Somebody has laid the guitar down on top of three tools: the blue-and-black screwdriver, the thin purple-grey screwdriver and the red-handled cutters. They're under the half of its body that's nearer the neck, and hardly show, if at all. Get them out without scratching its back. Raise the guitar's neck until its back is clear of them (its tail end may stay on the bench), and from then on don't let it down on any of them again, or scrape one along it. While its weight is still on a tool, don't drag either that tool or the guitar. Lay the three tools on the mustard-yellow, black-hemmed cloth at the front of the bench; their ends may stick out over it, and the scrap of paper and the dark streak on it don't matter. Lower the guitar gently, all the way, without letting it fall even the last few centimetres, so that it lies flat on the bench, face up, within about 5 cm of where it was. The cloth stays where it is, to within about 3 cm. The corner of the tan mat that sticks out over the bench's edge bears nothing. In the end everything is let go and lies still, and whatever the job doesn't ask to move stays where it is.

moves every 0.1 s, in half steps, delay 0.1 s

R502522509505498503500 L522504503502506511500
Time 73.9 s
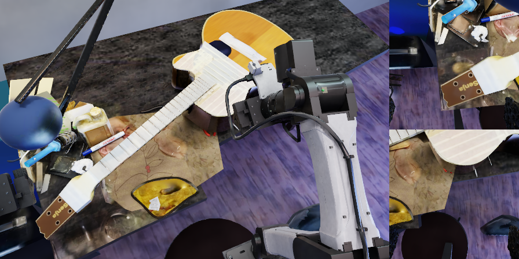C561 R540642340481589541593503537094 L415642290485589542593498537094

R504546517511494505500 L541508508503510521500
R507578530521490509500 L572510517506518536494
R506582545534484514500 L585500524513520550494
R501582560545480519493 L584496536518518557493
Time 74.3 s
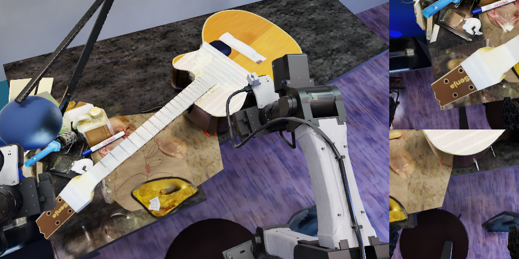C561 R543658340480590538593505537094 L428647292482589543597510521089

R497578573553478520493 L576498546521512560500
R493574583557476521492 L566500560522508563495
R492570586559474522500 L564500570526506564500
R494564589561474520495 L563498582529506562500
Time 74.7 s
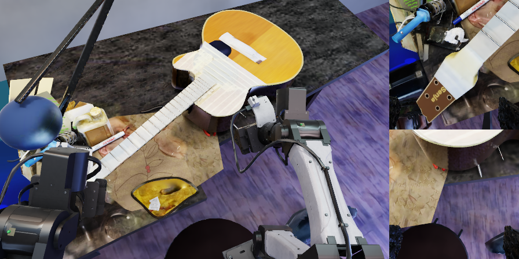C561 R546680345470583547590508543085 L446651298468579552593537502083

R494564587563474519500 L567502591529506562500
R495562583558474517500 L572502599529510560495
R494554579556474515500 L576500598529512560495
R493528574553478512500 L578498598527516560495
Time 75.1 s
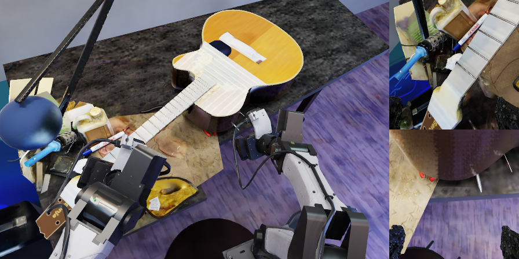C561 R547698353460572557586509550082 L461656312454564562578562495079

R493512564551480512500 L582498597527520562500
R492492552543482508495 L578506590524522563500
R493484539536486506495 L573510583524524563500
R492476527528488504500 L559518573522524563495
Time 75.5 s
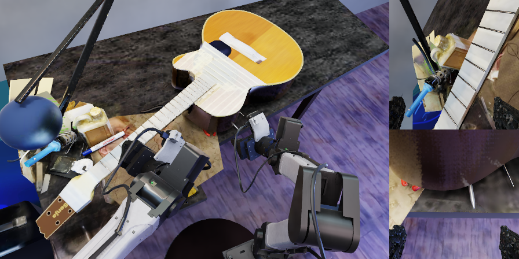C561 R547704359454562564583505555078 L475663326449545573556582489076

R492478517520490503500 L552522569522526563495
R492484508514492503500 L537528560523526561495
R493490504510492502500 L531532554523528559500
R493492503510494502500 L519530543525526553500
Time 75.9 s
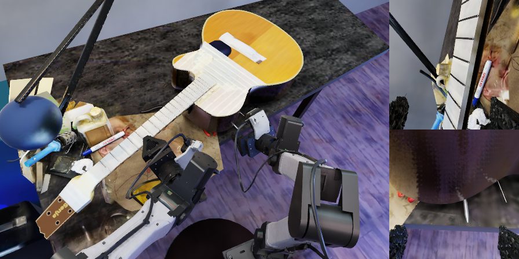C561 R547702361453558567583502556078 L481675333451528583526595483070

R494494501508494502500 L508528537528524549500
R494494501507494504500 L501522529525522543500
R494494501505494503500 L494514525524520536500
R494494501505494503500 L497492520523516524500
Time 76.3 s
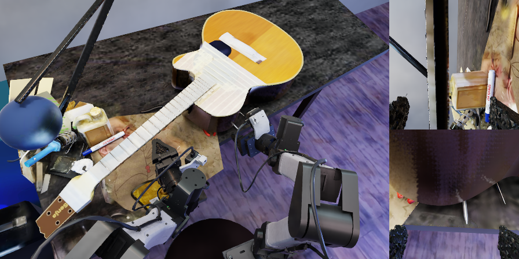C561 R547702361453558567583501556078 L481687337457515589500599484070

R494494499505494503500 L505468515522512509500
R494494499505494503500 L507458512520508501500
R494494499505494503500 L504470507515506499500
R494494499505494503500 L503486505508504500500
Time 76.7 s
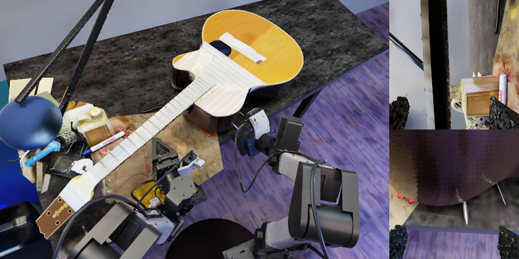C561 R547702361453557567582501557078 L481683338459505591495600492070

R494496499505494503500 L501494504506502499500
R494496499506494501500
R496498501
R496498501
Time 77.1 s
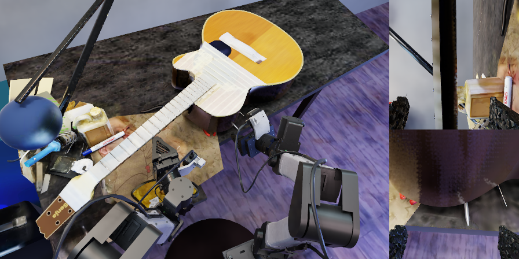C561 R547701361452556567582501558078 L481683338460504591495600493070

hold
hold
hold
hold
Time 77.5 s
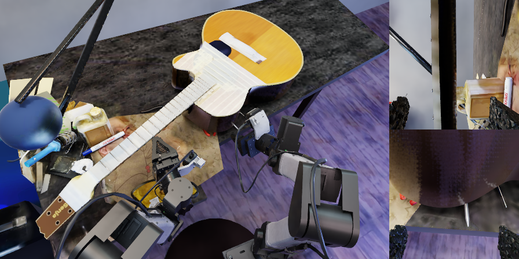C561 R546701361451556567581501558078 L481683339460503592495600494070

hold
hold
hold
hold
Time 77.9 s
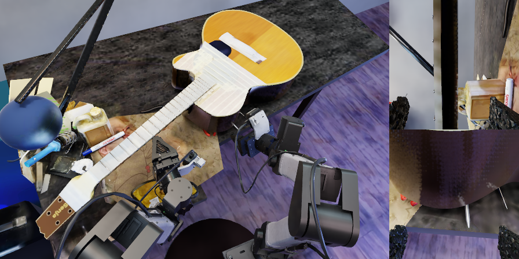C561 R546701361451555567581500559078 L481683339460503592495600495070

L488496518498500500490
L475492535498500500490
L462490551498500500487
L462486557500502500491
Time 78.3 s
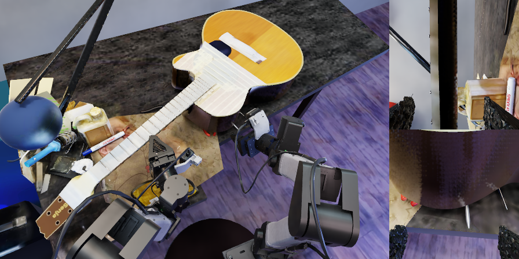C561 R546701361451555567581500559078 L475683343458503591495600494054

L473488555500504500490
L479494548498506501494
L494500534496506501460
L505498522496506501460
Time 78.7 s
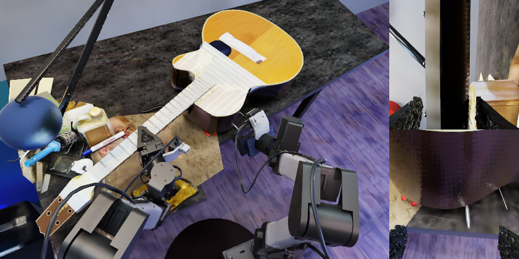C561 R546701361451555567581500559078 L469682348458503591496600495029

L513498513498506501472
L516496512498504501477
L514496511498504501476
L516496512498506501476
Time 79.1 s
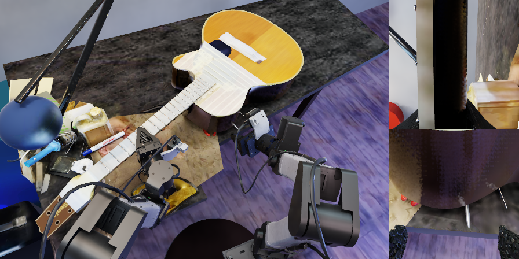C561 R546701361451555567581500559078 L469682348458503591496600495025

L517480516495504503490
L518464519493504504490
L523436524490504508490
L529408527487506511490
L532378530484506517490
L532362530481504518490
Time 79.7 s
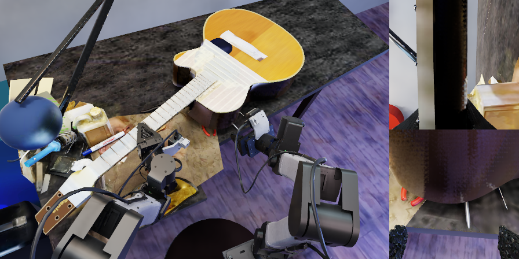C561 R546701361451555567581500559078 L471676351458506591494599490025

L536354531481504520490
L536352529481504520490
L539352525481504522490
L540350522481504522490
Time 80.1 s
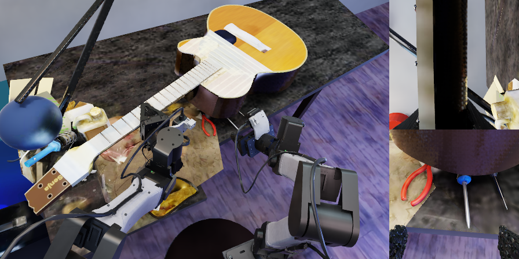C561 R546701361451555567581500559078 L474660359458511590489598482025

L545350519481504522490
L546352515481504522490
L549358518481504522490
L548366521481504522490
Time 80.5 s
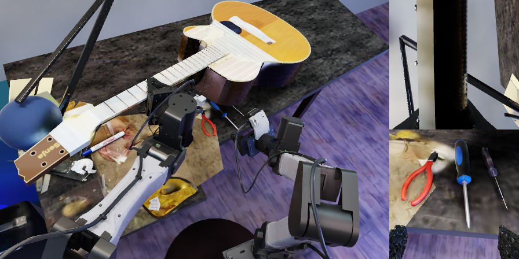C561 R546701361451555567581500559078 L480641365458516589481595474025

L548374523481504520490
L550382522481502518490
L546402515482502516490
L541420508485502513490
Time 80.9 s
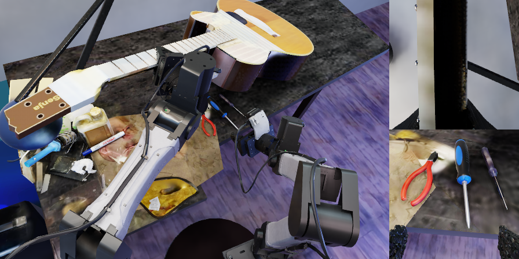C561 R546701361451555567581500559078 L486624374458520588472590467025

L527450492490500510490
L517474479492500506490
L511486472495500505490
L511484472495502505490
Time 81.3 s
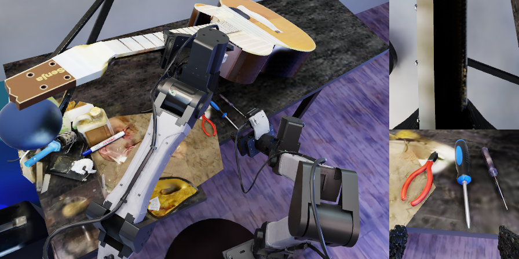C561 R546701361451555567581500559078 L488619376457521588471589464025

L512482474495502505490
L512482474497502505490
L512482474497502505490
L512482474497502505490
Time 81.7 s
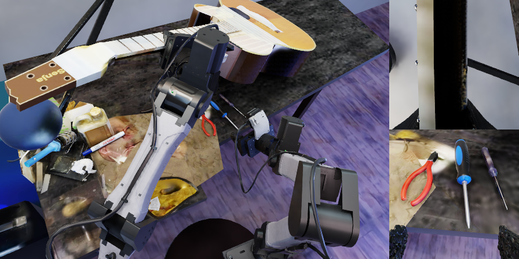C561 R546701361451555567581500559078 L488620376457522588472589464025

L512482474497502505490
L512482474497502505490
L512482474497502505490
L512482474497502505490
L512482474497502505490
L510482476497502505490
L505482479497504505490
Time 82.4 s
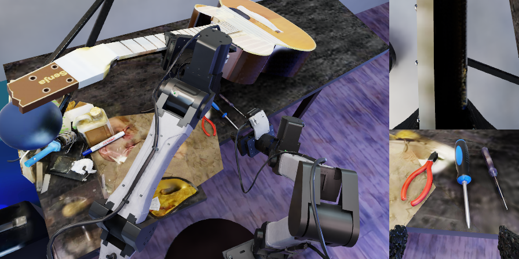C561 R546701361451555567581500559078 L490619375456521587472589464025

L500482484497504505490
L495484487497504505490
L495484487497504505490
L495484487497504505490
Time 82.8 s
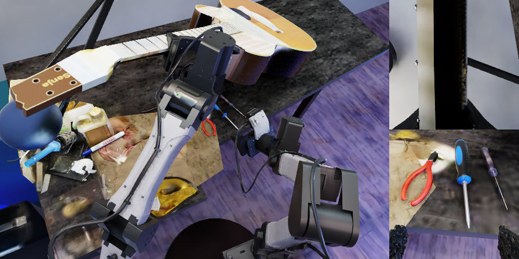C561 R546701361451555567581500559078 L490619375456521587472589464025

L495484487497504505490
L495484487497504505490
L495484487495504505490
L495484487497504505490
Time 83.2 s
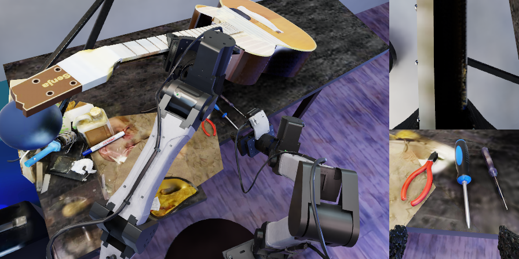C561 R546701361451555567581500559078 L490619375456521587472589464025

R478506499496508499500 L495482487497504505490
R453512497493516496500 L494484488497504505490
R427516497489528493500 L494484488497504505490
R421508506490538491500 L494484488497504505490
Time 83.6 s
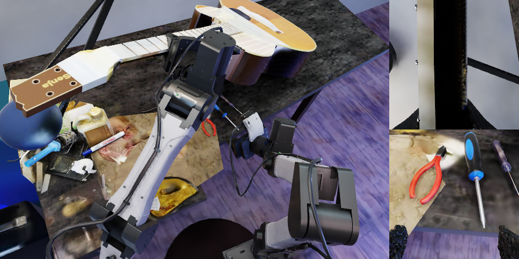C561 R537706358452561563581503559078 L490619374456521587472589464025

R440494519496546491500 L494484488497504505490
R463486526502548492500 L494484490497504505490
R490480533505544495500 L494484488497504505490
R500476535507538497500 L494484488497504505490
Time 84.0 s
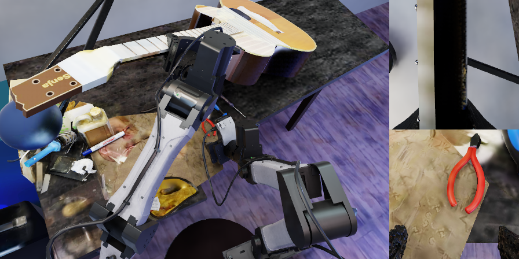C561 R525709356463568563587502549078 L490619374456521587472589464025

R508474535510528500500 L494484490497504505490
R508472535510520500500 L494484490497504505490
R507472532512516503500 L494484490497504505490
R503470531512512503500 L494484488497504505490
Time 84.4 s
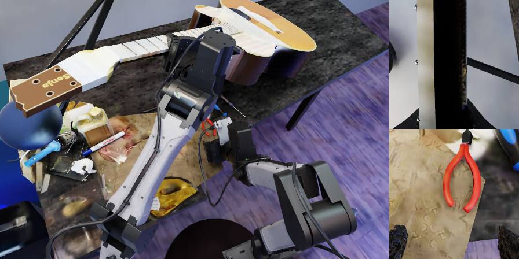C561 R526710356469569565591502542078 L490619374456521587472589464025

R501470531512510503500 L494484490497504505490
R499470531512508501500 L494484490497502505490
R499470531512508501500 L494484490497504505490
R499470531512508503500 L494484490497504505490
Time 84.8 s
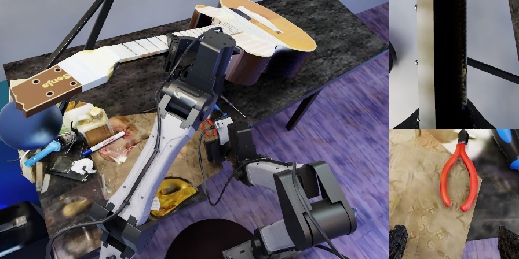C561 R527710356469569566591501541078 L490619374456521587471589464025

R498470528512506503500 L496486491497502505490
R498470528512506503500 L496486491497502505490
R498470528512506503500 L496484491497502505490
R498470528512506503500 L496488493497502505490
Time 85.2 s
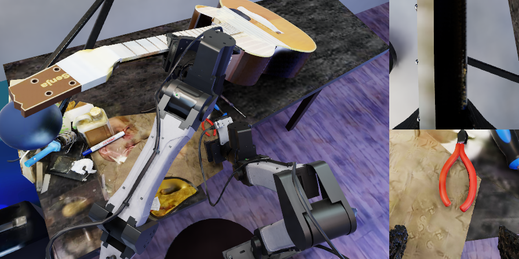C561 R527710356470569566591501541078 L490618373456522587471588463025

R498470528512506503500 L497494497
R498472528510506502500
R497478522508504502500
R497488512506502501500
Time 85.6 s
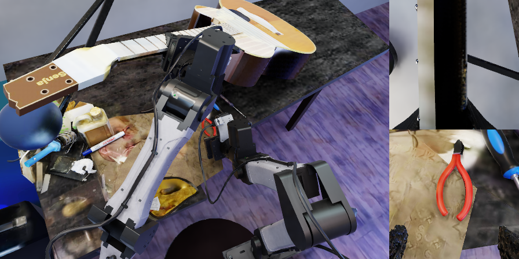C561 R526707360470566569592501539078 L490617373457522587470588463025

R499496504
R500496502
hold
hold
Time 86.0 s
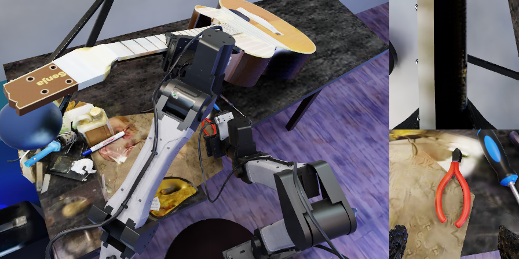C561 R526706360470565569592501539078 L490617373457522587470588463025

hold
hold
R492516519500502498500
R484530535
R476544552500504500500
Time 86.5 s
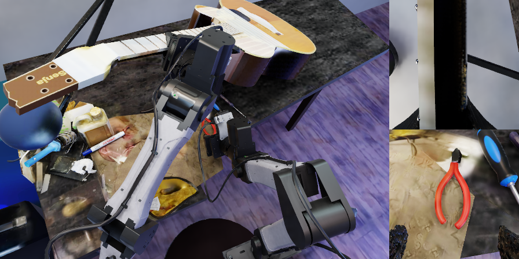C561 R525709362471566569592500539078 L490617373457522588470588463025

R473540562504504501500 L500504502
R475520562506504501500 L498504501
R478506559508504502500 L500504502
R488502536503502503460 L498504501
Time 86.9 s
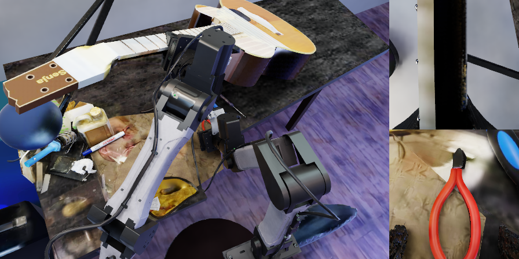C561 R521714371472566570593500537078 L490617373457522588469588463025

R496506516502502500460 L498504501
R500506502500502500460 L498504501
R500504500500500500460 L498504501
R500504500500500500460 L498504501
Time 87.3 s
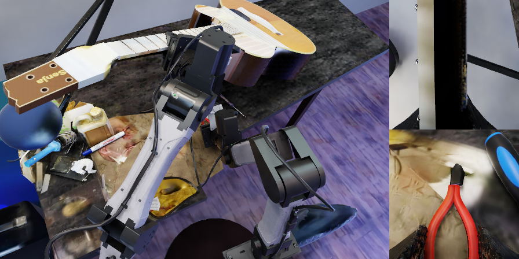C561 R521715372472565570593500537044 L490617373457522588469588463025

R500504500500500500460 L498504501
R494482488 L498504501
R489460475 L498504501
R470436454500494500490 L498504501
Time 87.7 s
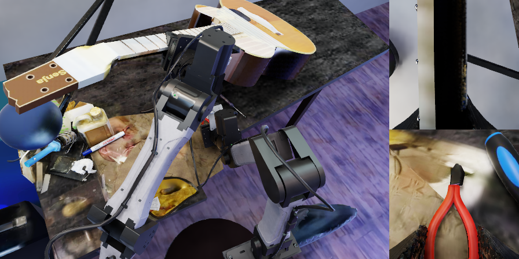C561 R519712371471565571593500537044 L490617373457522588469588463025

R455420438500488500490 L498504501
R427440424496476499490
R412474412489468495490
R406502398485464492490
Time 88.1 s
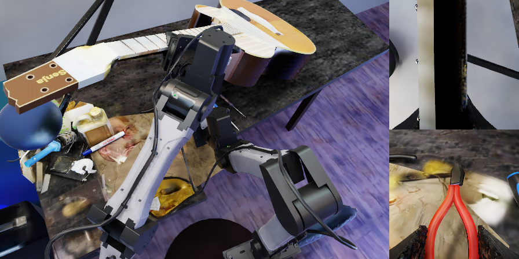C561 R506700364462561570588500548044 L490617373457522588469588463025

R407502394487462493490
R415490388495466497490
R425486382497472497490
R441494373497478497490
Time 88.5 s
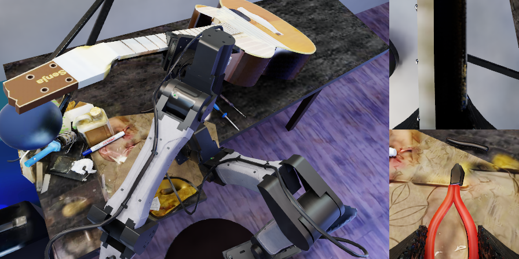C561 R488699347448563558575500567044 L490617373457522588469588463025

R454504368495482495490
R467510369496488493490
R472510370496492493490
R478518384497494495490
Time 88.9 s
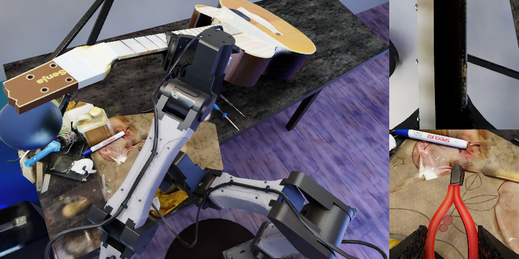C561 R476698324440564549564501577044 L490617373457522588469588463025

R485526396497498495490
R502548437499504494490
R510560467501508496490
R517562498501510496490
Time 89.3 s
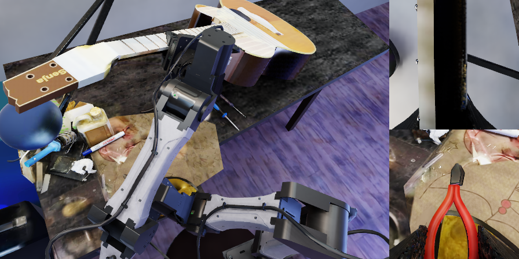C561 R471703308438565544559501581044 L490617373457521588469588463025

R517546508502508499490
R506514510503506503490
R502500509503504505490
R506502508
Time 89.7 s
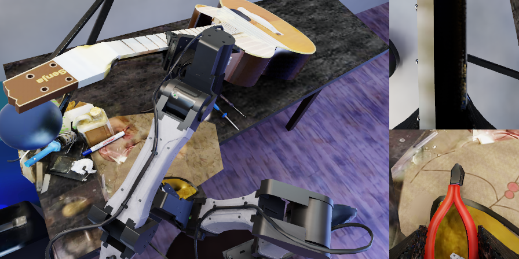C561 R472708309440566546561500579044 L490617373457521588469588463025

R509504506
R511506505
R511508505
R511508505
R511508505
R511508505
R511508505
R511508505
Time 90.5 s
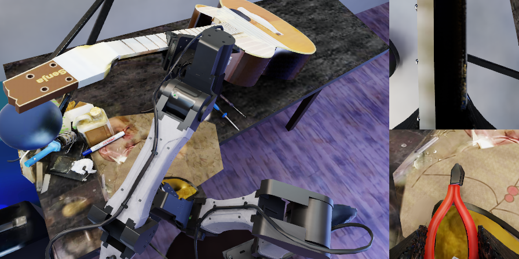C561 R472708309440565546561501579044 L490617373457521588469588463025

R510508502
R506504501
hold
hold
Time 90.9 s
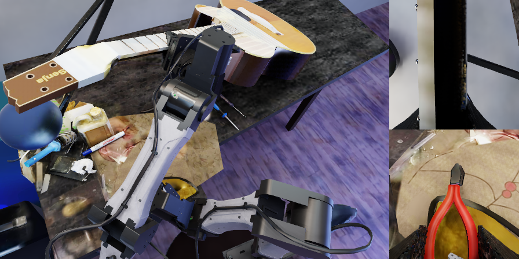C561 R473708309441566547562500579044 L490617373457521588469588463025

hold
R502514500
R500528500
R500532500
R500524500
R495504503501500504514
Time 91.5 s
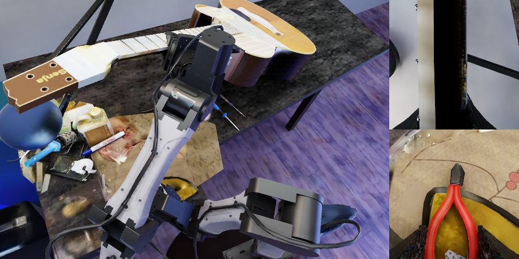C561 R474714309442567546562499579044 L490617373457521588469588463025

R493496503501500504513
R494496501501500502512
hold
R500504500
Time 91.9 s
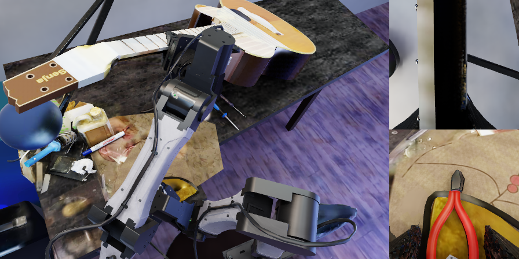C561 R473712309440565547562500579055 L490617373457521588469588463025

R502506500
R505478497
R509452496
R534430520499506498500
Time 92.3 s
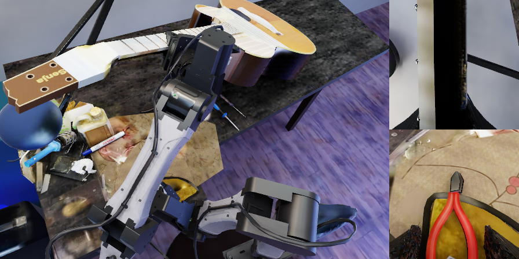C561 R473711309440565547562500578055 L490617373457521588469588463025

R556416544499510498500
R581446574497514493500
R596480584494514488500
R602508583493508486500
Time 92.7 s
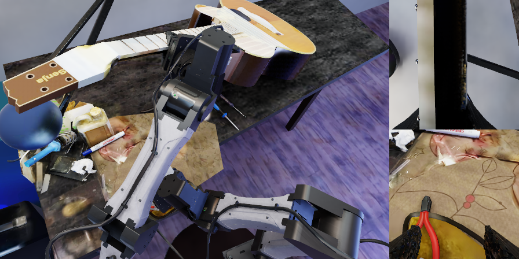C561 R483698323444560558573502569055 L490617373457521588469588463025

R602520573491504486500
R599520568493500488500
R591514566494498490500
R588512565494496492500
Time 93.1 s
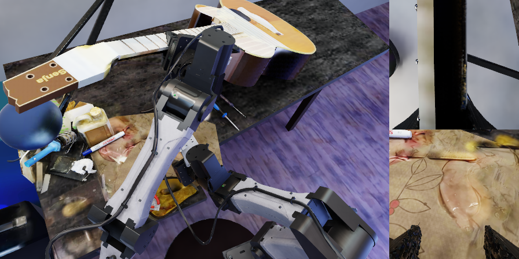C561 R502699340455563564582500557055 L490617373457521588469588463025

R585512567495494495500
R580514572495494497500
R572508580496494499500
R563492591501494502500
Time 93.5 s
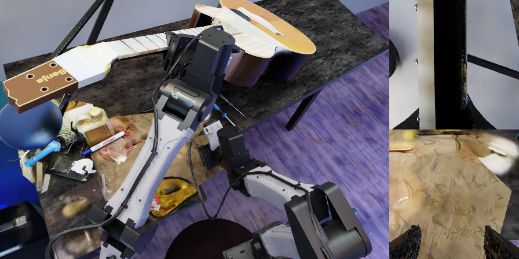C561 R523704355465568565588500548055 L490617373457521588469588463025

R561484598505494503500
R550488602505494503500
R537494605505494503500
R509498594505492503500
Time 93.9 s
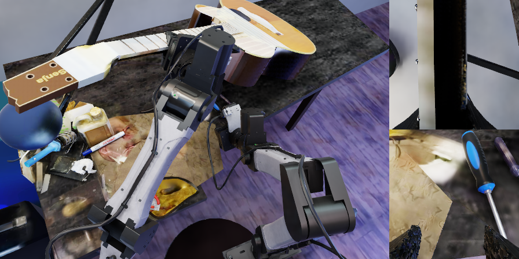C561 R535705369469568567591500542055 L490617373457521588469588463025

R493500583505492503500
R482496560505490505500
R484492543505492505500
R486488525505492505500
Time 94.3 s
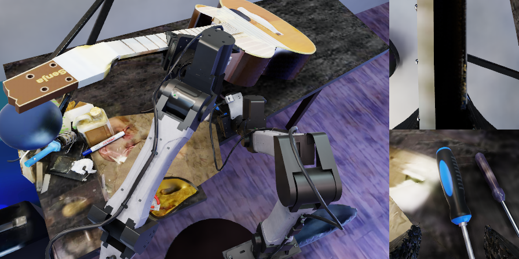C561 R535708379470567568591499541055 L490617373457521588469588463025

R486486517505492505500
R487486513503492505500
R487488511503492505500
R488490509501492504500
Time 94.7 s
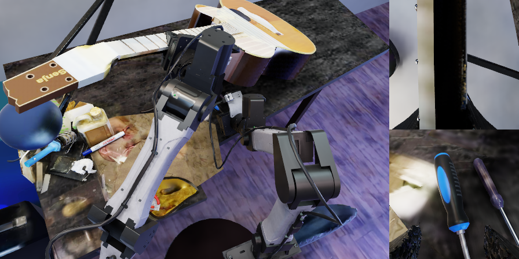C561 R535707380470567568591499541055 L490617373457521588469588463025

R488490509501492504500
R488490509501492504500
R488490509501492504500
R488490509501492504500
R490492508501492504500
R494498501500494502500
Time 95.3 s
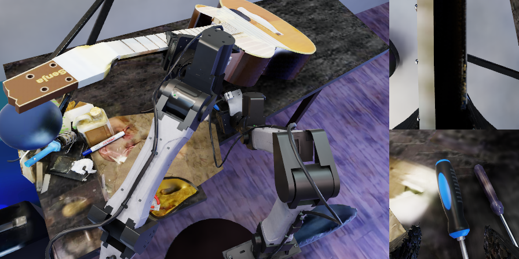C561 R534706382468565569590500543055 L490617373457521588469588463025

R497502497
R499504496
R499504496
R501504496
R501504496
R499504496
R501504496
R501504496
R501504496
R501504496
R501504496
R501504496
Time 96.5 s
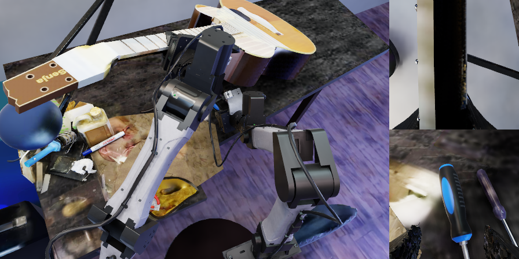C561 R533706382466565569590500544055 L490617373457522588469588463025

R500504498
R501504496
R501504496
R500524500
R497542503
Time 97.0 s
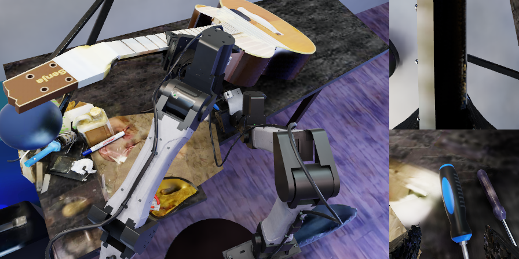C561 R533706382466565568590500544055 L490617373457522588469588463025

R488548524
R479538545
R472514559508500502500
R471496565510500502500
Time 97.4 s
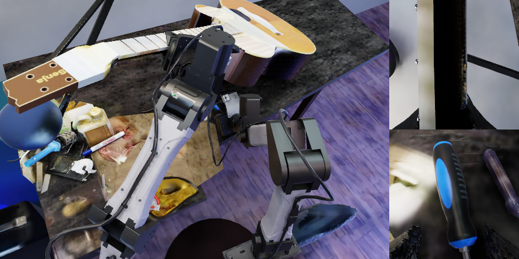C561 R533714386466567566590501545055 L490617373457522588469588463025

R471502547
R475502537
R483502521500504500460
R490502510500506500460
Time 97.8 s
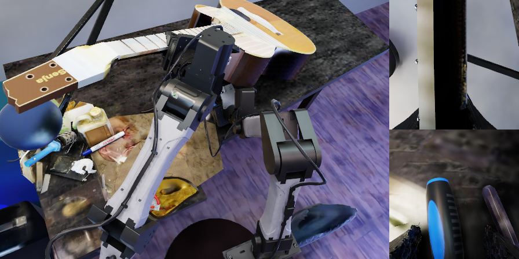C561 R529715393464565567589500546037 L489617373457522588469588463025

R492502506500506500464
R493500504500506500476 L504498499
R493502504500506500476 L504498499
R493502504500506500476 L504498499
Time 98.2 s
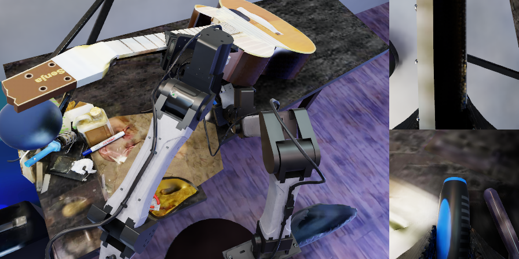C561 R529715393465565567589500546026 L489617373457522588469588463025

R493484484 L502500499
R492466463
R476450433498502500490 L502498499
R462434409500498500490 L504500499
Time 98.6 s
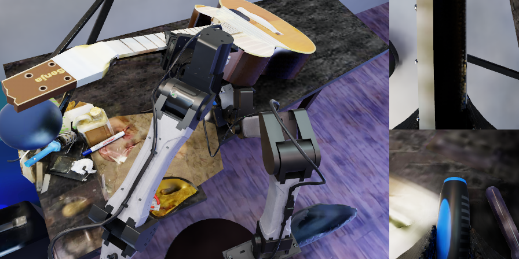C561 R528714389465566566589501546026 L489617373457522588469588463025

R430432402502490500490 L503500497
R412444400502486500490 L503500497
R403464395498486500490 L502500499
R404474392496486499490 L503502497
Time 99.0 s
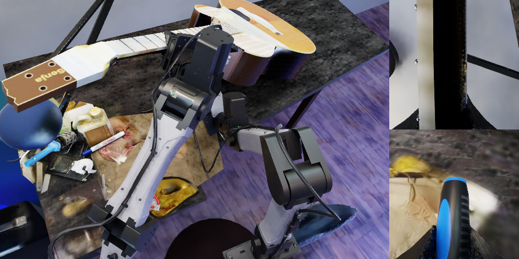C561 R513704375457564563582500557026 L489617373457522588469588463025

R415476388496488499490 L503502497
R421472387498488500490 L503502497
R438474379498488500490 L503502497
R449476373498488500490 L503502497
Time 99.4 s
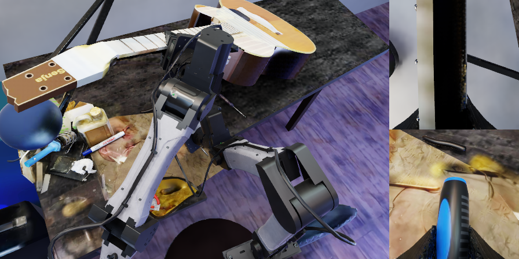C561 R496701356448565555573500568026 L489617373457522588469588463025

R478484364498488500490 L503500497
R497490360498488500490 L503500497
R516506368499490498490 L503500497
R520518377499492498490 L503500497
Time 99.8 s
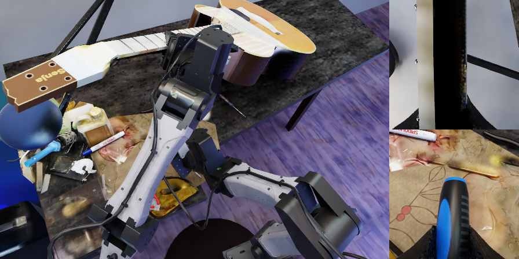C561 R491698334440564548563500578026 L489617373457522588469588463025

R521542417 L503498497
R522558450 L503498497
R518548486502510500490 L503498497
R507526504505510505490 L503498497
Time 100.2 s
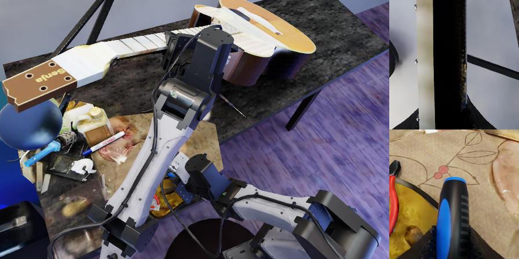C561 R494708321442569542559501580026 L489617373457522588469588463025

R498500510508508510490 L503498497
R495488511510508510490 L503498497
R500490508508508508490 L503500497
R503496505505508505490 L503500497
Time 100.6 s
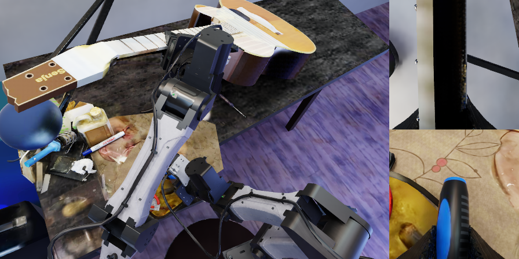C561 R493708322440567544560500580026 L489617373457522588469588463025

R506498501503508505490 L503500497
R508500502503508503490 L503500497
R508500502503508503490 L503500497
R506500501503506503490 L503500497
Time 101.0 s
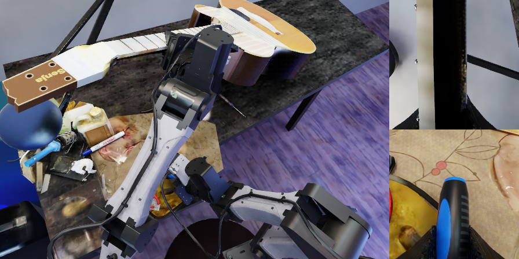C561 R493708323440567544560500580025 L489617373457522588469588463025

R506500501503506503490 L503500497
R506500501503506503490 L503498497
R508500502503506503490 L503498497
R506498501503506503490 L503498497
R506498501503506503490 L503498497
R504496501503506503490 L503498497
R504496501503506503490 L503498497
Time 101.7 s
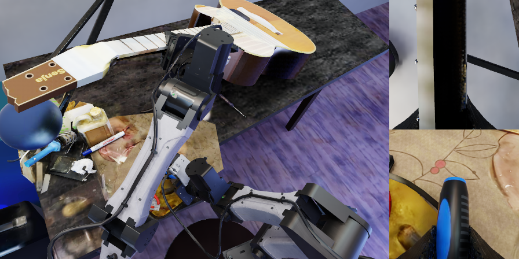C561 R493708323440567545560500580025 L489617373457522588469588463025

R504496501501506502490 L503498497
R504496501501506502490 L503498497
R504496501501506502490 L503498497
R504498501503504503490
R504496501503504503490
R504496501 L503498497
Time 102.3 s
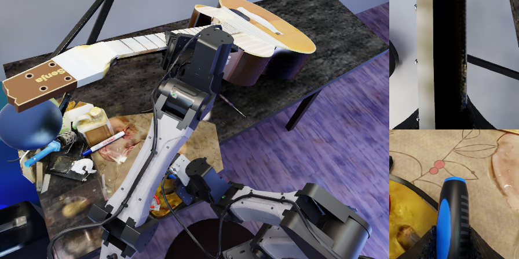C561 R493708323440566545561500579025 L489617373457522588469588463025

R504498499
R504498499
R504498499
R504496501
R502496500
R502496500
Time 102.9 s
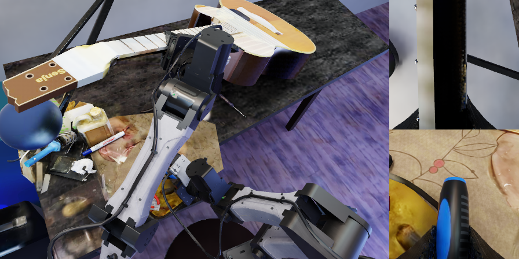C561 R494709323441567545561500579025 L490617373457522588469588463025

R500494502
R502494500
R502496500
R502506500
R502518500
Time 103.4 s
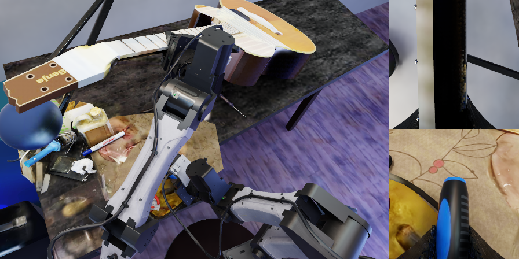C561 R494709323440566546561500579025 L490617373457522588469588463025

R502522500
R500518500
R497502503503504505514
R495494505503504505513
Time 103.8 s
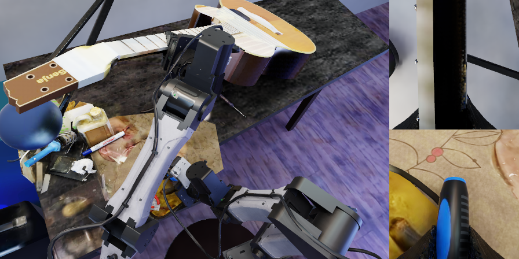C561 R494713322441567545561500579026 L490617373457522588469588463025

R497494503503504505511
hold
hold
R505504497
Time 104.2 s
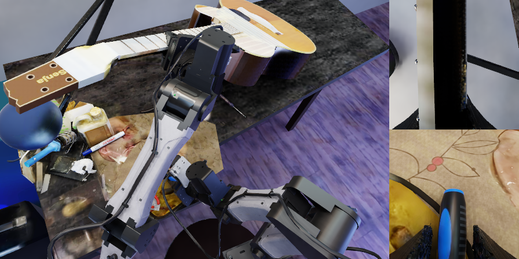C561 R493711323440565547561500579037 L490617373457522588469588463025

R509478496
R514450493
R540430522498504500500
R562428551500506498500
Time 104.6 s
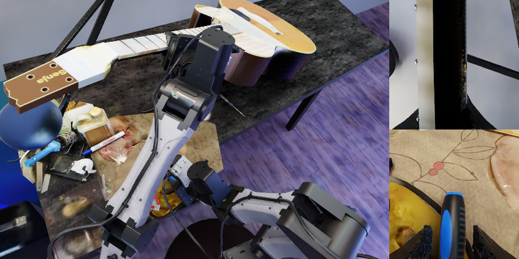C561 R494704323438562549562500578037 L490617373457522588469588463025

R588462582497506495500
R592496583496500493500
R588512580495492497506
R578512582496488499506
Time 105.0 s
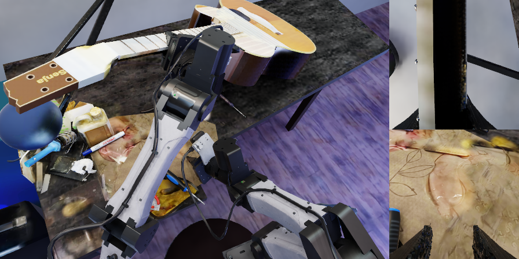C561 R512700341446562557573499569039 L490617373457522588469588463025

R572506587501484502505
R569498592507484506500
R569500594508484508500
R570500598510484509500
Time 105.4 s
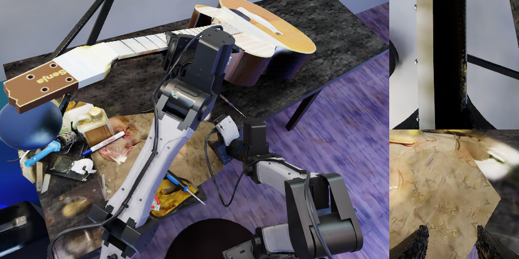C561 R528705357448564557575502566043 L490617373457522588469588463025

R571498603514486509500
R575498603515488508500
R562502603513488507500
R552506604513490507500
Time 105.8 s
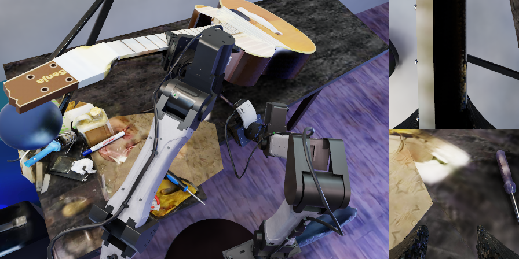C561 R543707375448560561576501565043 L490617373457522588469588463025

R522510589508490508500
R499516574504492507500
R486510550503492507500
R485502538503494507500
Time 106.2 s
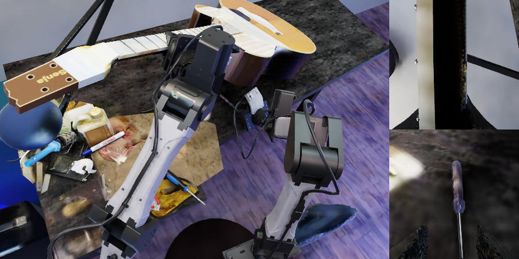C561 R547711389447558562576500565043 L490617373457522588469588463025

R483496521503494507500
R483494510501494506500
R487496505501494506500
R489496504499494506500
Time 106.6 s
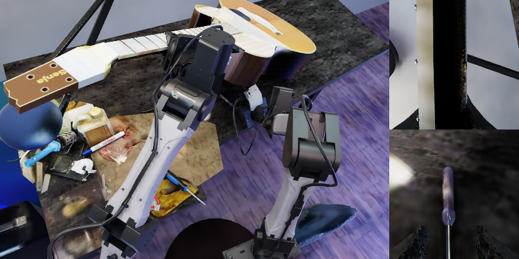C561 R547711391447557563576499565043 L490617373457522588469588463025

R489496504499494506500
R489496504499494506500
R487498501499494506500
R487498501499494506500
R487498501499494506500
R487498501499494506500
R487498501499494506500
R487498501499494506500
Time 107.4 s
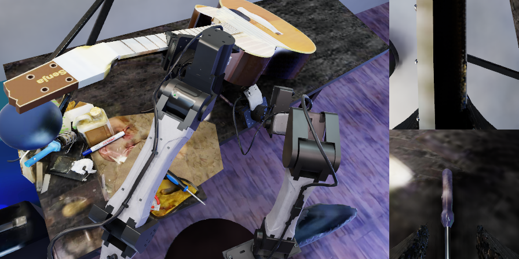C561 R547711392446556563575498566043 L490617373457522588469588463025

R490498500499496506500
R492498498497496505500
R494500499
R496502499
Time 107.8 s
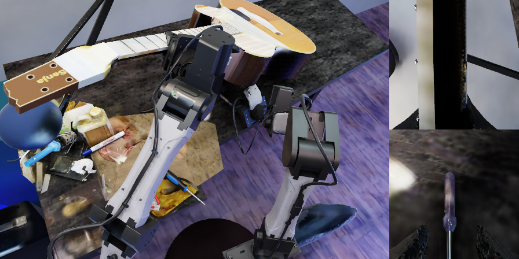C561 R546710392444555563574499567043 L490617373457522588469588463025

R497504495
R497506493
R497506493
R497506493
R497506493
R497506493
R499506494
R499506494
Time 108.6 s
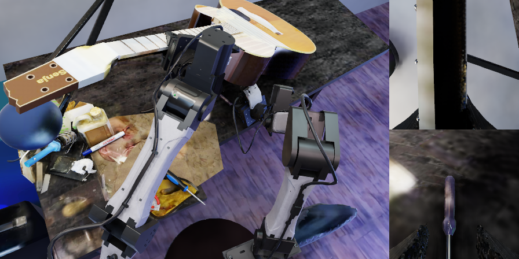C561 R545710392444555562574500567043 L490617373457522588469588463025

R499504496
R500504498
hold
R485510513
R471518526
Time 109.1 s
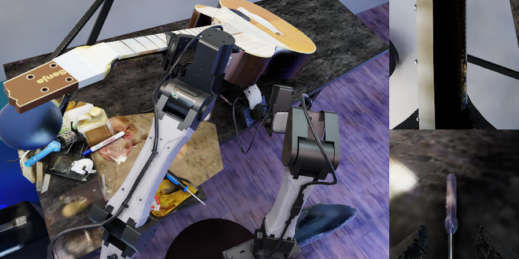C561 R545710392443555561574501567043 L490617373457522588469588463025

R458522538500498500500
R459524546
R473514547505504497500
R483506547507506496500
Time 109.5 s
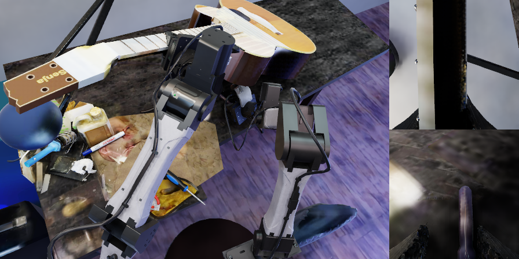C561 R536714397439555558571504571043 L490617373457522588469588463025

R497506530503508495460
R506506520503508495460
R503504513501506494478
R504504511503504495489
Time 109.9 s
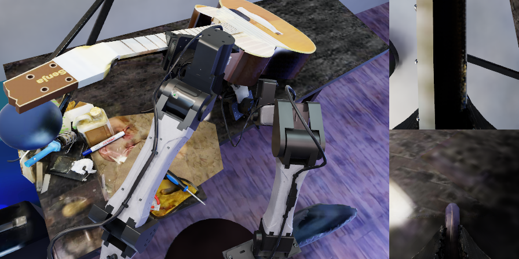C561 R535715400440554558571504570012 L490617373457522588469588463025

R504504511504504493489
R504504511504504493489
R504486493504504493490
R506468473504504493490
R491452442503504495490
R474436416503502495490
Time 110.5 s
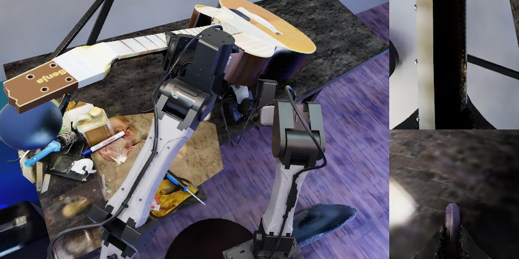C561 R534714394440556557571505570012 L490617373457522588469588463025

R445432411505500495490
R423438415510500494490
R413452416510502494490
R412456418511504496490
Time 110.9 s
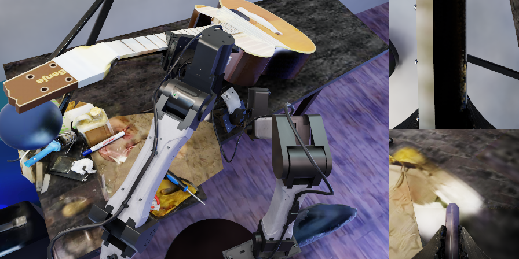C561 R519708376437558551567507574012 L490617373457522588469588463025

R419452426513506497490
R421446433517508498490
R426446431517510498490
R429448426516510500490
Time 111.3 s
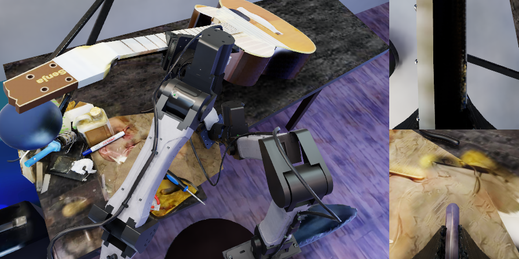C561 R503706362435559548563506577012 L490617373457522588469588463025

R441454419516512500490
R448456416516512502490
R462460409516514504490
R470462407516514504490
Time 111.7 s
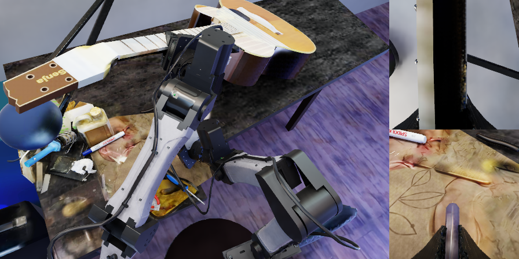C561 R490703343434560545559504581012 L490617373457522588469588463025

R484466402515516506490
R490468399515516506490
R500484410513518505490
R506498421511518505490
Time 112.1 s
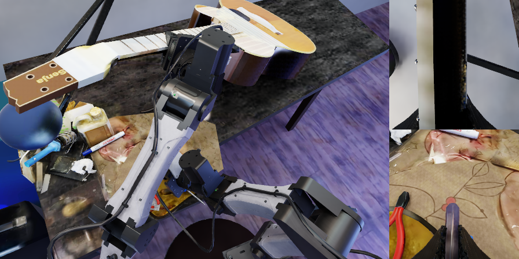C561 R483701320431559543555503584012 L490617373457522588469588463025

R515524460509522504490
R518534492511522507490
R516520520514522509490
R510506527514520511490
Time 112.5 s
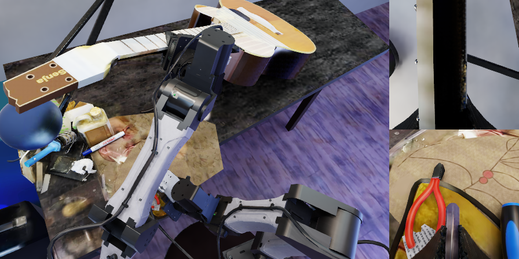C561 R485711311436563543557501582012 L490617373457522588469588463025

R502480527517516516490
R500472525515514516490
R505474522514512511490
R508478518512510509490
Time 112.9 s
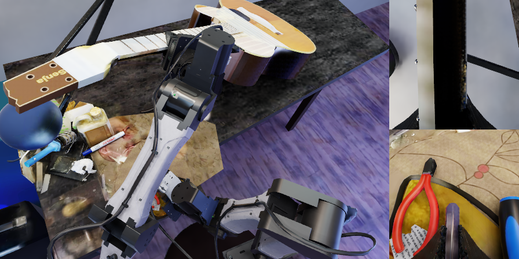C561 R484711313435560546559502581012 L490617373457522588469588463025

R510482517511510507490
R510482517511510507490
R510482517511510507490
R510482517511510507490
R510482517511510507490
R510482517511510507490
R510482517511510507490
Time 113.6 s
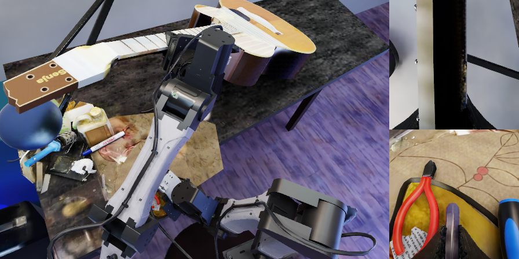C561 R484710313435560547559501581012 L490617373457522588469588463025

R509484514509508506490
R504484511507506506490
R500484508505504505490
R499486506505502505490
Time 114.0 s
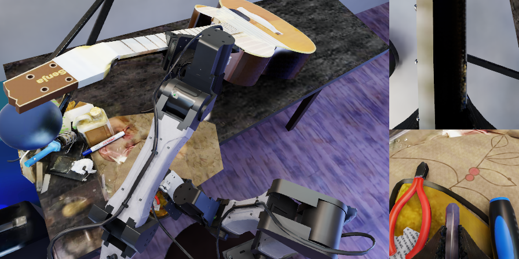C561 R485710314436558550562500579012 L490617373457522588469588463025

R499488504503502505490
R499488504
R501490502
R501490502
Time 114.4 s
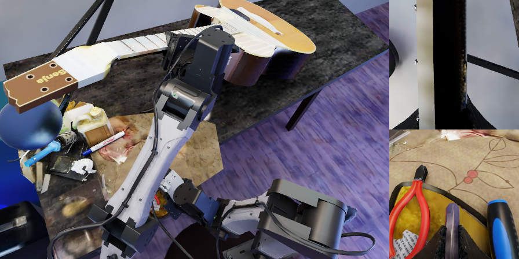C561 R485709315436557551562500578012 L490617373457522588469588463025

R501490502
R500490502
R500490502
R500490502
R500490502
R500490502
R500492502
R501494502
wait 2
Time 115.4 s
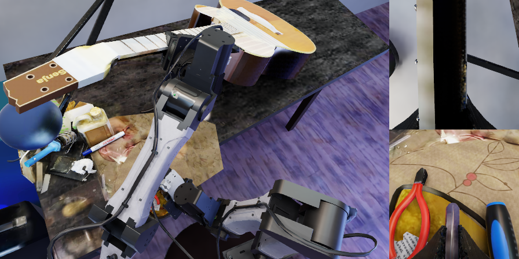C561 R485708315435556551562500578012 L490617373457522588469588463025

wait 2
R500510500
R500520500
R500524500
R502528500
R500518500500500498514 L488524489505500497490
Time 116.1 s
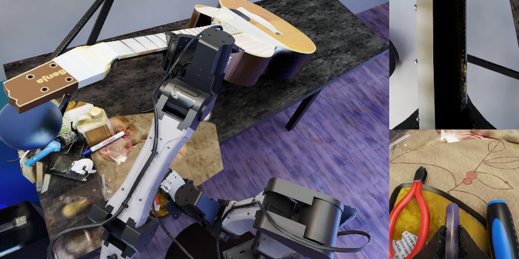C561 R485710315435555552562500578012 L490617373457522588469588463025

R500512502500500500513 L479548477508500494490
R502490500500500498511 L469564466513500489490
R507470497 L467566472516500491490
R510460494 L470558481514500493490
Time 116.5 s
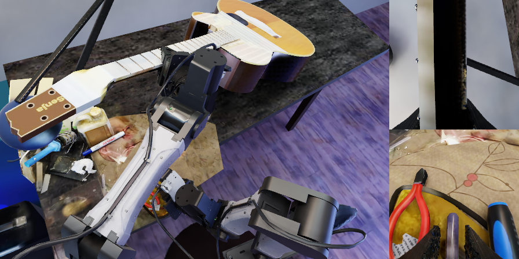C561 R484707315433553552562501578024 L486627366458521588475591466025

R534462504497494493500 L469556485513500495490
R557478513495488487500 L468556486513500495490
R572486517494482482500 L466560486514500493490
R580510508492472480509 L466560488514500493490
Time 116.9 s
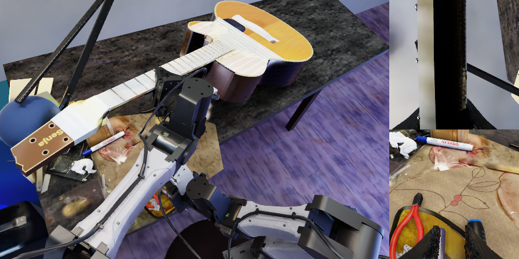C561 R491694321431545557565502576024 L483638361458517589479594472025

R581534498489464477509 L466560488514500493490
R580550492487458478505 L468560488514500493490
R553548475486458482500 L472542496512500494490
R546536472488454489506 L474542496512500494490
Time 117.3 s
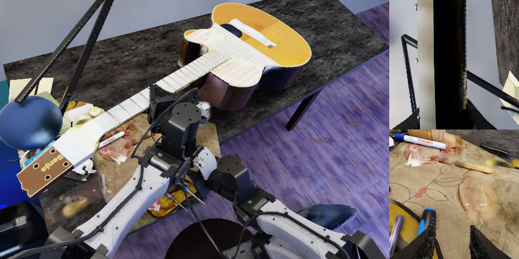C561 R507695328433550555562498578032 L480648357459515590483596477025

R545524473489450493506 L473548494512500494490
R562514490493454496500 L471560491514500493490
R536504486492456500500 L475546494512502494490
R530496484495452505505 L476546497512502494490
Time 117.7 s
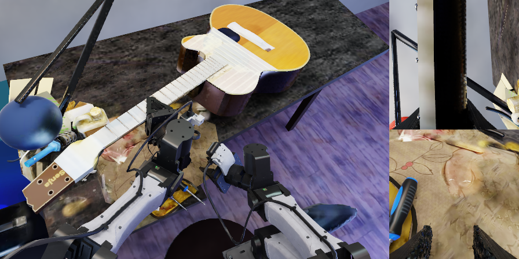C561 R519698331430554547554497584037 L477657354459512591486597481025

R536494486494452507505 L476554497512500494490
R556494497494456509500 L475566494514500493490
R536490486493460511500 L478554499514500493490
R522490476493460513500 L479568501514500491490
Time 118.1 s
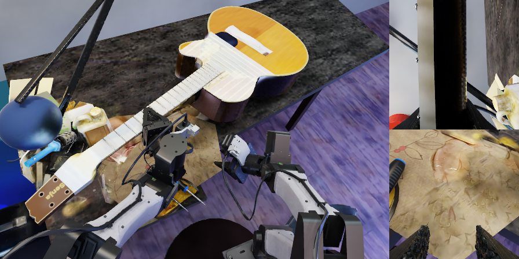C561 R530698337427556538543495590041 L475664351460510591489598485025

R521488472492462515500 L477578501515500489490
R523488479490468516500 L477586501515500489490
R510486476490476518500 L477588501517500490490
R490484465490480518500 L479582501517500490490
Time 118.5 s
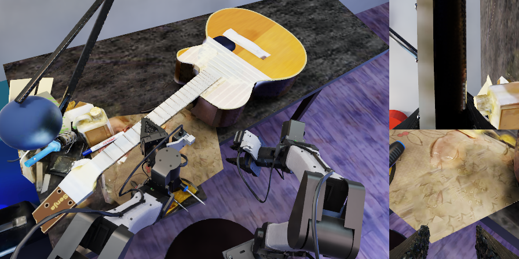C561 R536698338423557529531493595041 L473674350460507591493599489025

R479484464487486520500 L483564502514500491490
R482484473485492519500 L483556502512500491490
R484482480485496519500 L483550502512500493490
R484484482485498519500 L483554502510500492490
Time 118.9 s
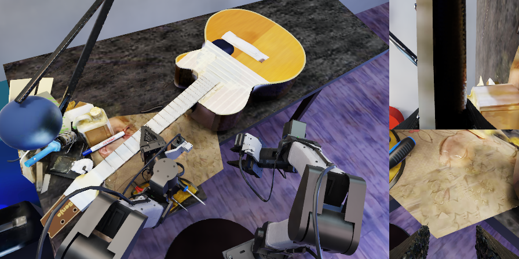C561 R536698336422557526526492596041 L472682349460504592495600493025

R484482482485498519500 L483546502510500492490
R486484482485498519500 L485538503508500494490
R484484482485498519500 L485536503508500494490
R484484482485498519500 L485536503508500494490
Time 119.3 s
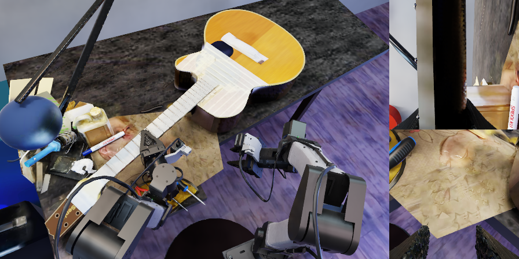C561 R536698336422557526526492596041 L472686348460503592497600495025

R484484482485498519500 L485538503508500494490
R484482482485498519500 L483538502508502494490
R484482482485498519500 L483538502508502494490
R485486484486498517500 L485532503508502494490
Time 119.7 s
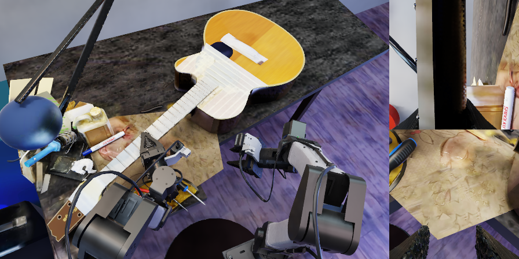C561 R535698336421556526526493596041 L471690348460502592498600497025

R487486485486498517500 L485526503505500495490
R489488485486498515500 L487520501505500495490
R489488485486498515500 L487518503505500495490
R489488485486498515500 L487518503505500495490
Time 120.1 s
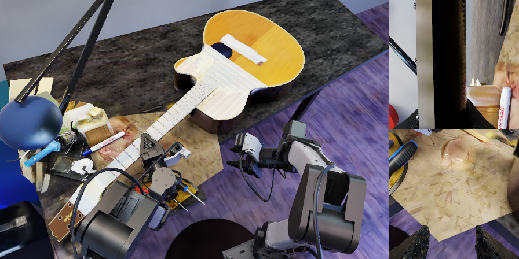C561 R535698336421556525526493596041 L471690348460502592498600497025

R489488485486498515500 L485518503505500495490
R489488485486498515500 L485518503505500495490
R489488485486500515500 L485518503505500495490
R489488485486500515500 L485518503505500495490
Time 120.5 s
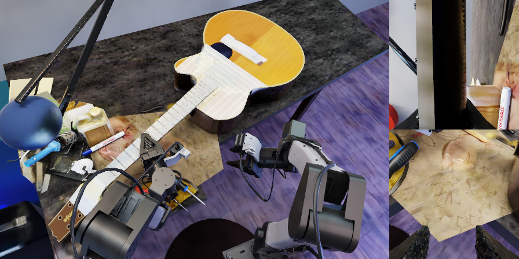C561 R535698336421556525526493596041 L471690348460502592498600497025

R489488485487500513500 L487518503505500495490
R489488485487500513500 L489514502505500495490
R489488485487500513500 L492508500
R489488485487500513500 L492504500
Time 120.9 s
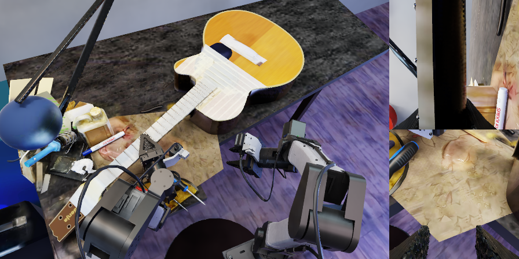C561 R535698336421556525526493596041 L471692348460501592499600498025

R491488486487500513500 L492504500
R491490486487500513500 L492504500
R493492488490500510500 L492504500
R494496488490500508500 L492504500
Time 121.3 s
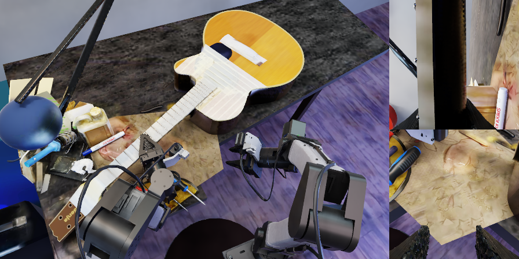C561 R534696335419553524526496597041 L471693348461501592499600498025

R494496488492500508500 L494502501
R494496488492500506500 L494500499
R496498489490500506500 L496500499
R496498489490500506500 L496500499
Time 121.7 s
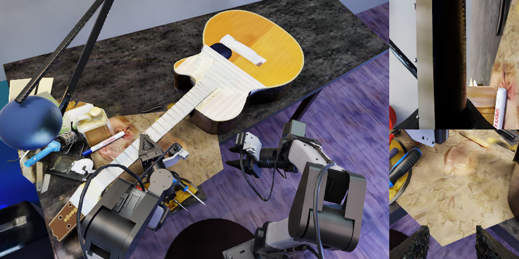C561 R534696335419553524526496597041 L470693349461501592499600498025

R496498489490500506500 L496500499
R496498489492500506500 L494500499
R496498491492500506500 L496500499
R496498491492500506500 L496500499
R496498489492500506500 L494500499
R496498489492500506500 L494500499
R496498489492500506500 L496500499
R496498489493500504500 L496500499502500499532
R496500489491498504500 L496500499502500499532
R496500491493498504500 L494498499503500495526
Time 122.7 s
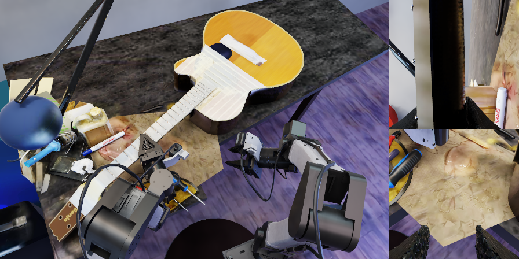C561 R534696335418553524526497597041 L471694349462502592494600495055

R496500493493498504500 L494492499509498488500
R497498493495500503500 L494486499512496482500
R497498493 L494484499515496481500
R497498493 L494482499515496479500
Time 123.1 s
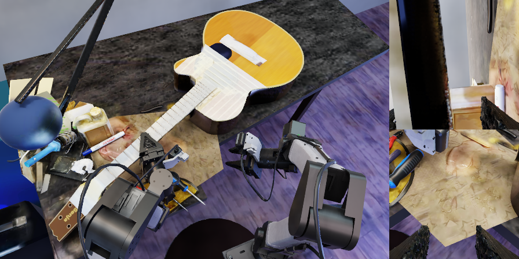C561 R534696335418553523526498597041 L470695349462504593490599492055

R497498493 L510480484510496476500
R497498493 L528476469504494472500
R497498493 L544466453497494469500
R497498493 L563454441494492466500
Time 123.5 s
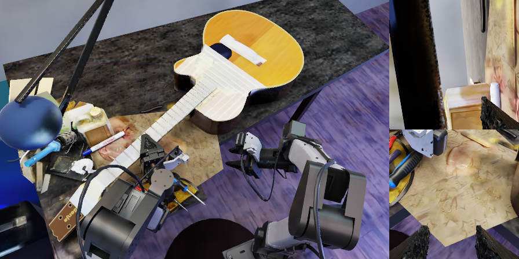C561 R534696335418552523526498597041 L473696346463509593489598486056

R497498495 L543456455500490465500
R499498496 L521430462506484466500
L510410465509480469500
L507390469513480470500
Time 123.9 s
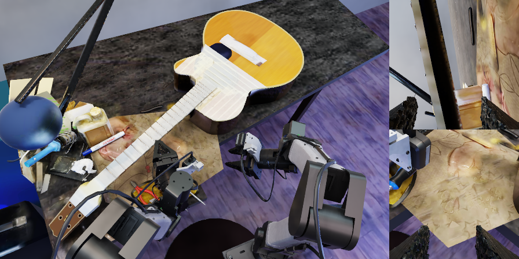C561 R534696334418552522526500597041 L481692340465520592491597476056

L514378476519484470500
L507406489521484470500
L499434496521484472500
L497450495521484472500
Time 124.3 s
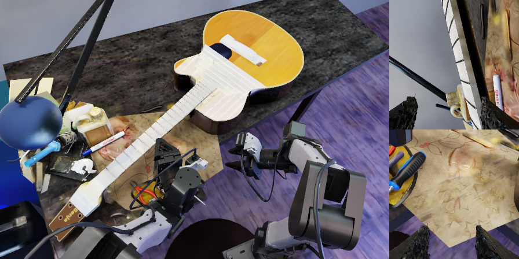C561 R534696334417552522526501597041 L483684337465522591492596474056

L499446498525484471500
L500440500528486469500
L502438500530486468500
L502438500530486468500
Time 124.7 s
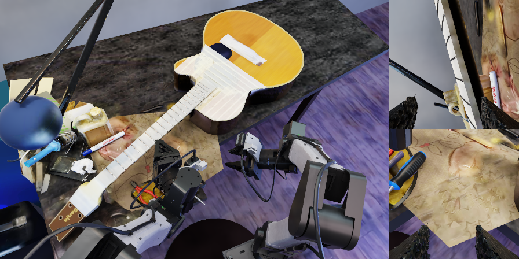C561 R534696334417552522526501597041 L483685337464523590491596472056

L502438500530486468500
L502438500530486468500
L502438500530486468500
L502438500530486468500
L501440502528488467500
L501446504525490471500
L499462504520492476500
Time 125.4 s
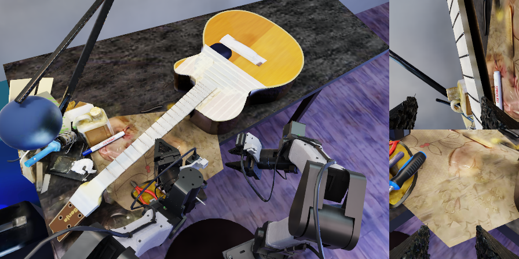C561 R534696334417552522526500597041 L483680336462519591497598479056

L500480502512494482500
L501486502510496484500
L503486503509498486500
L503488503509498486500
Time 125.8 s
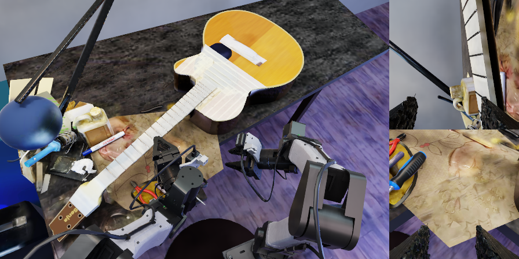C561 R534696334417552522526500597041 L483679337461518590499598480056

L501488502509498486500
L501488502509498486500
L503488503509498486500
L503488503509498486500
L501488502509498486500
L501488502509498486500
L503488503509498486500
L503488503509498486500
L503488503509498486500
L503488503509498486500
L501488502509498486500
L501488502509498488500
L501490502506498491500
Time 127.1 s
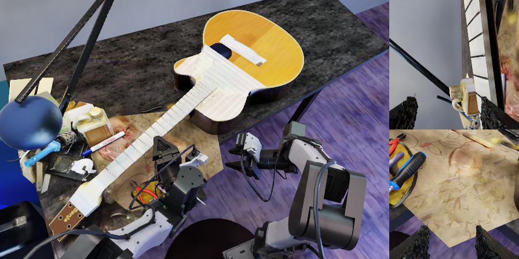C561 R534696334417552522526500597041 L483678337461517590502598482056

L502492500506498493500
L502492500503500495500
L502494500
L500496500
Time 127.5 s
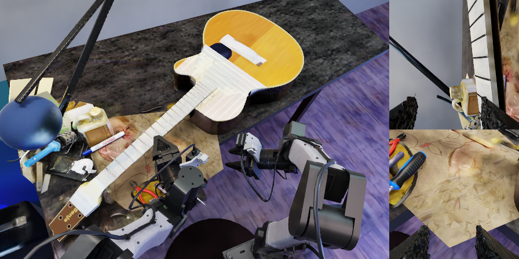C561 R534696334417552522526500597041 L483678337461517590503599483056

done
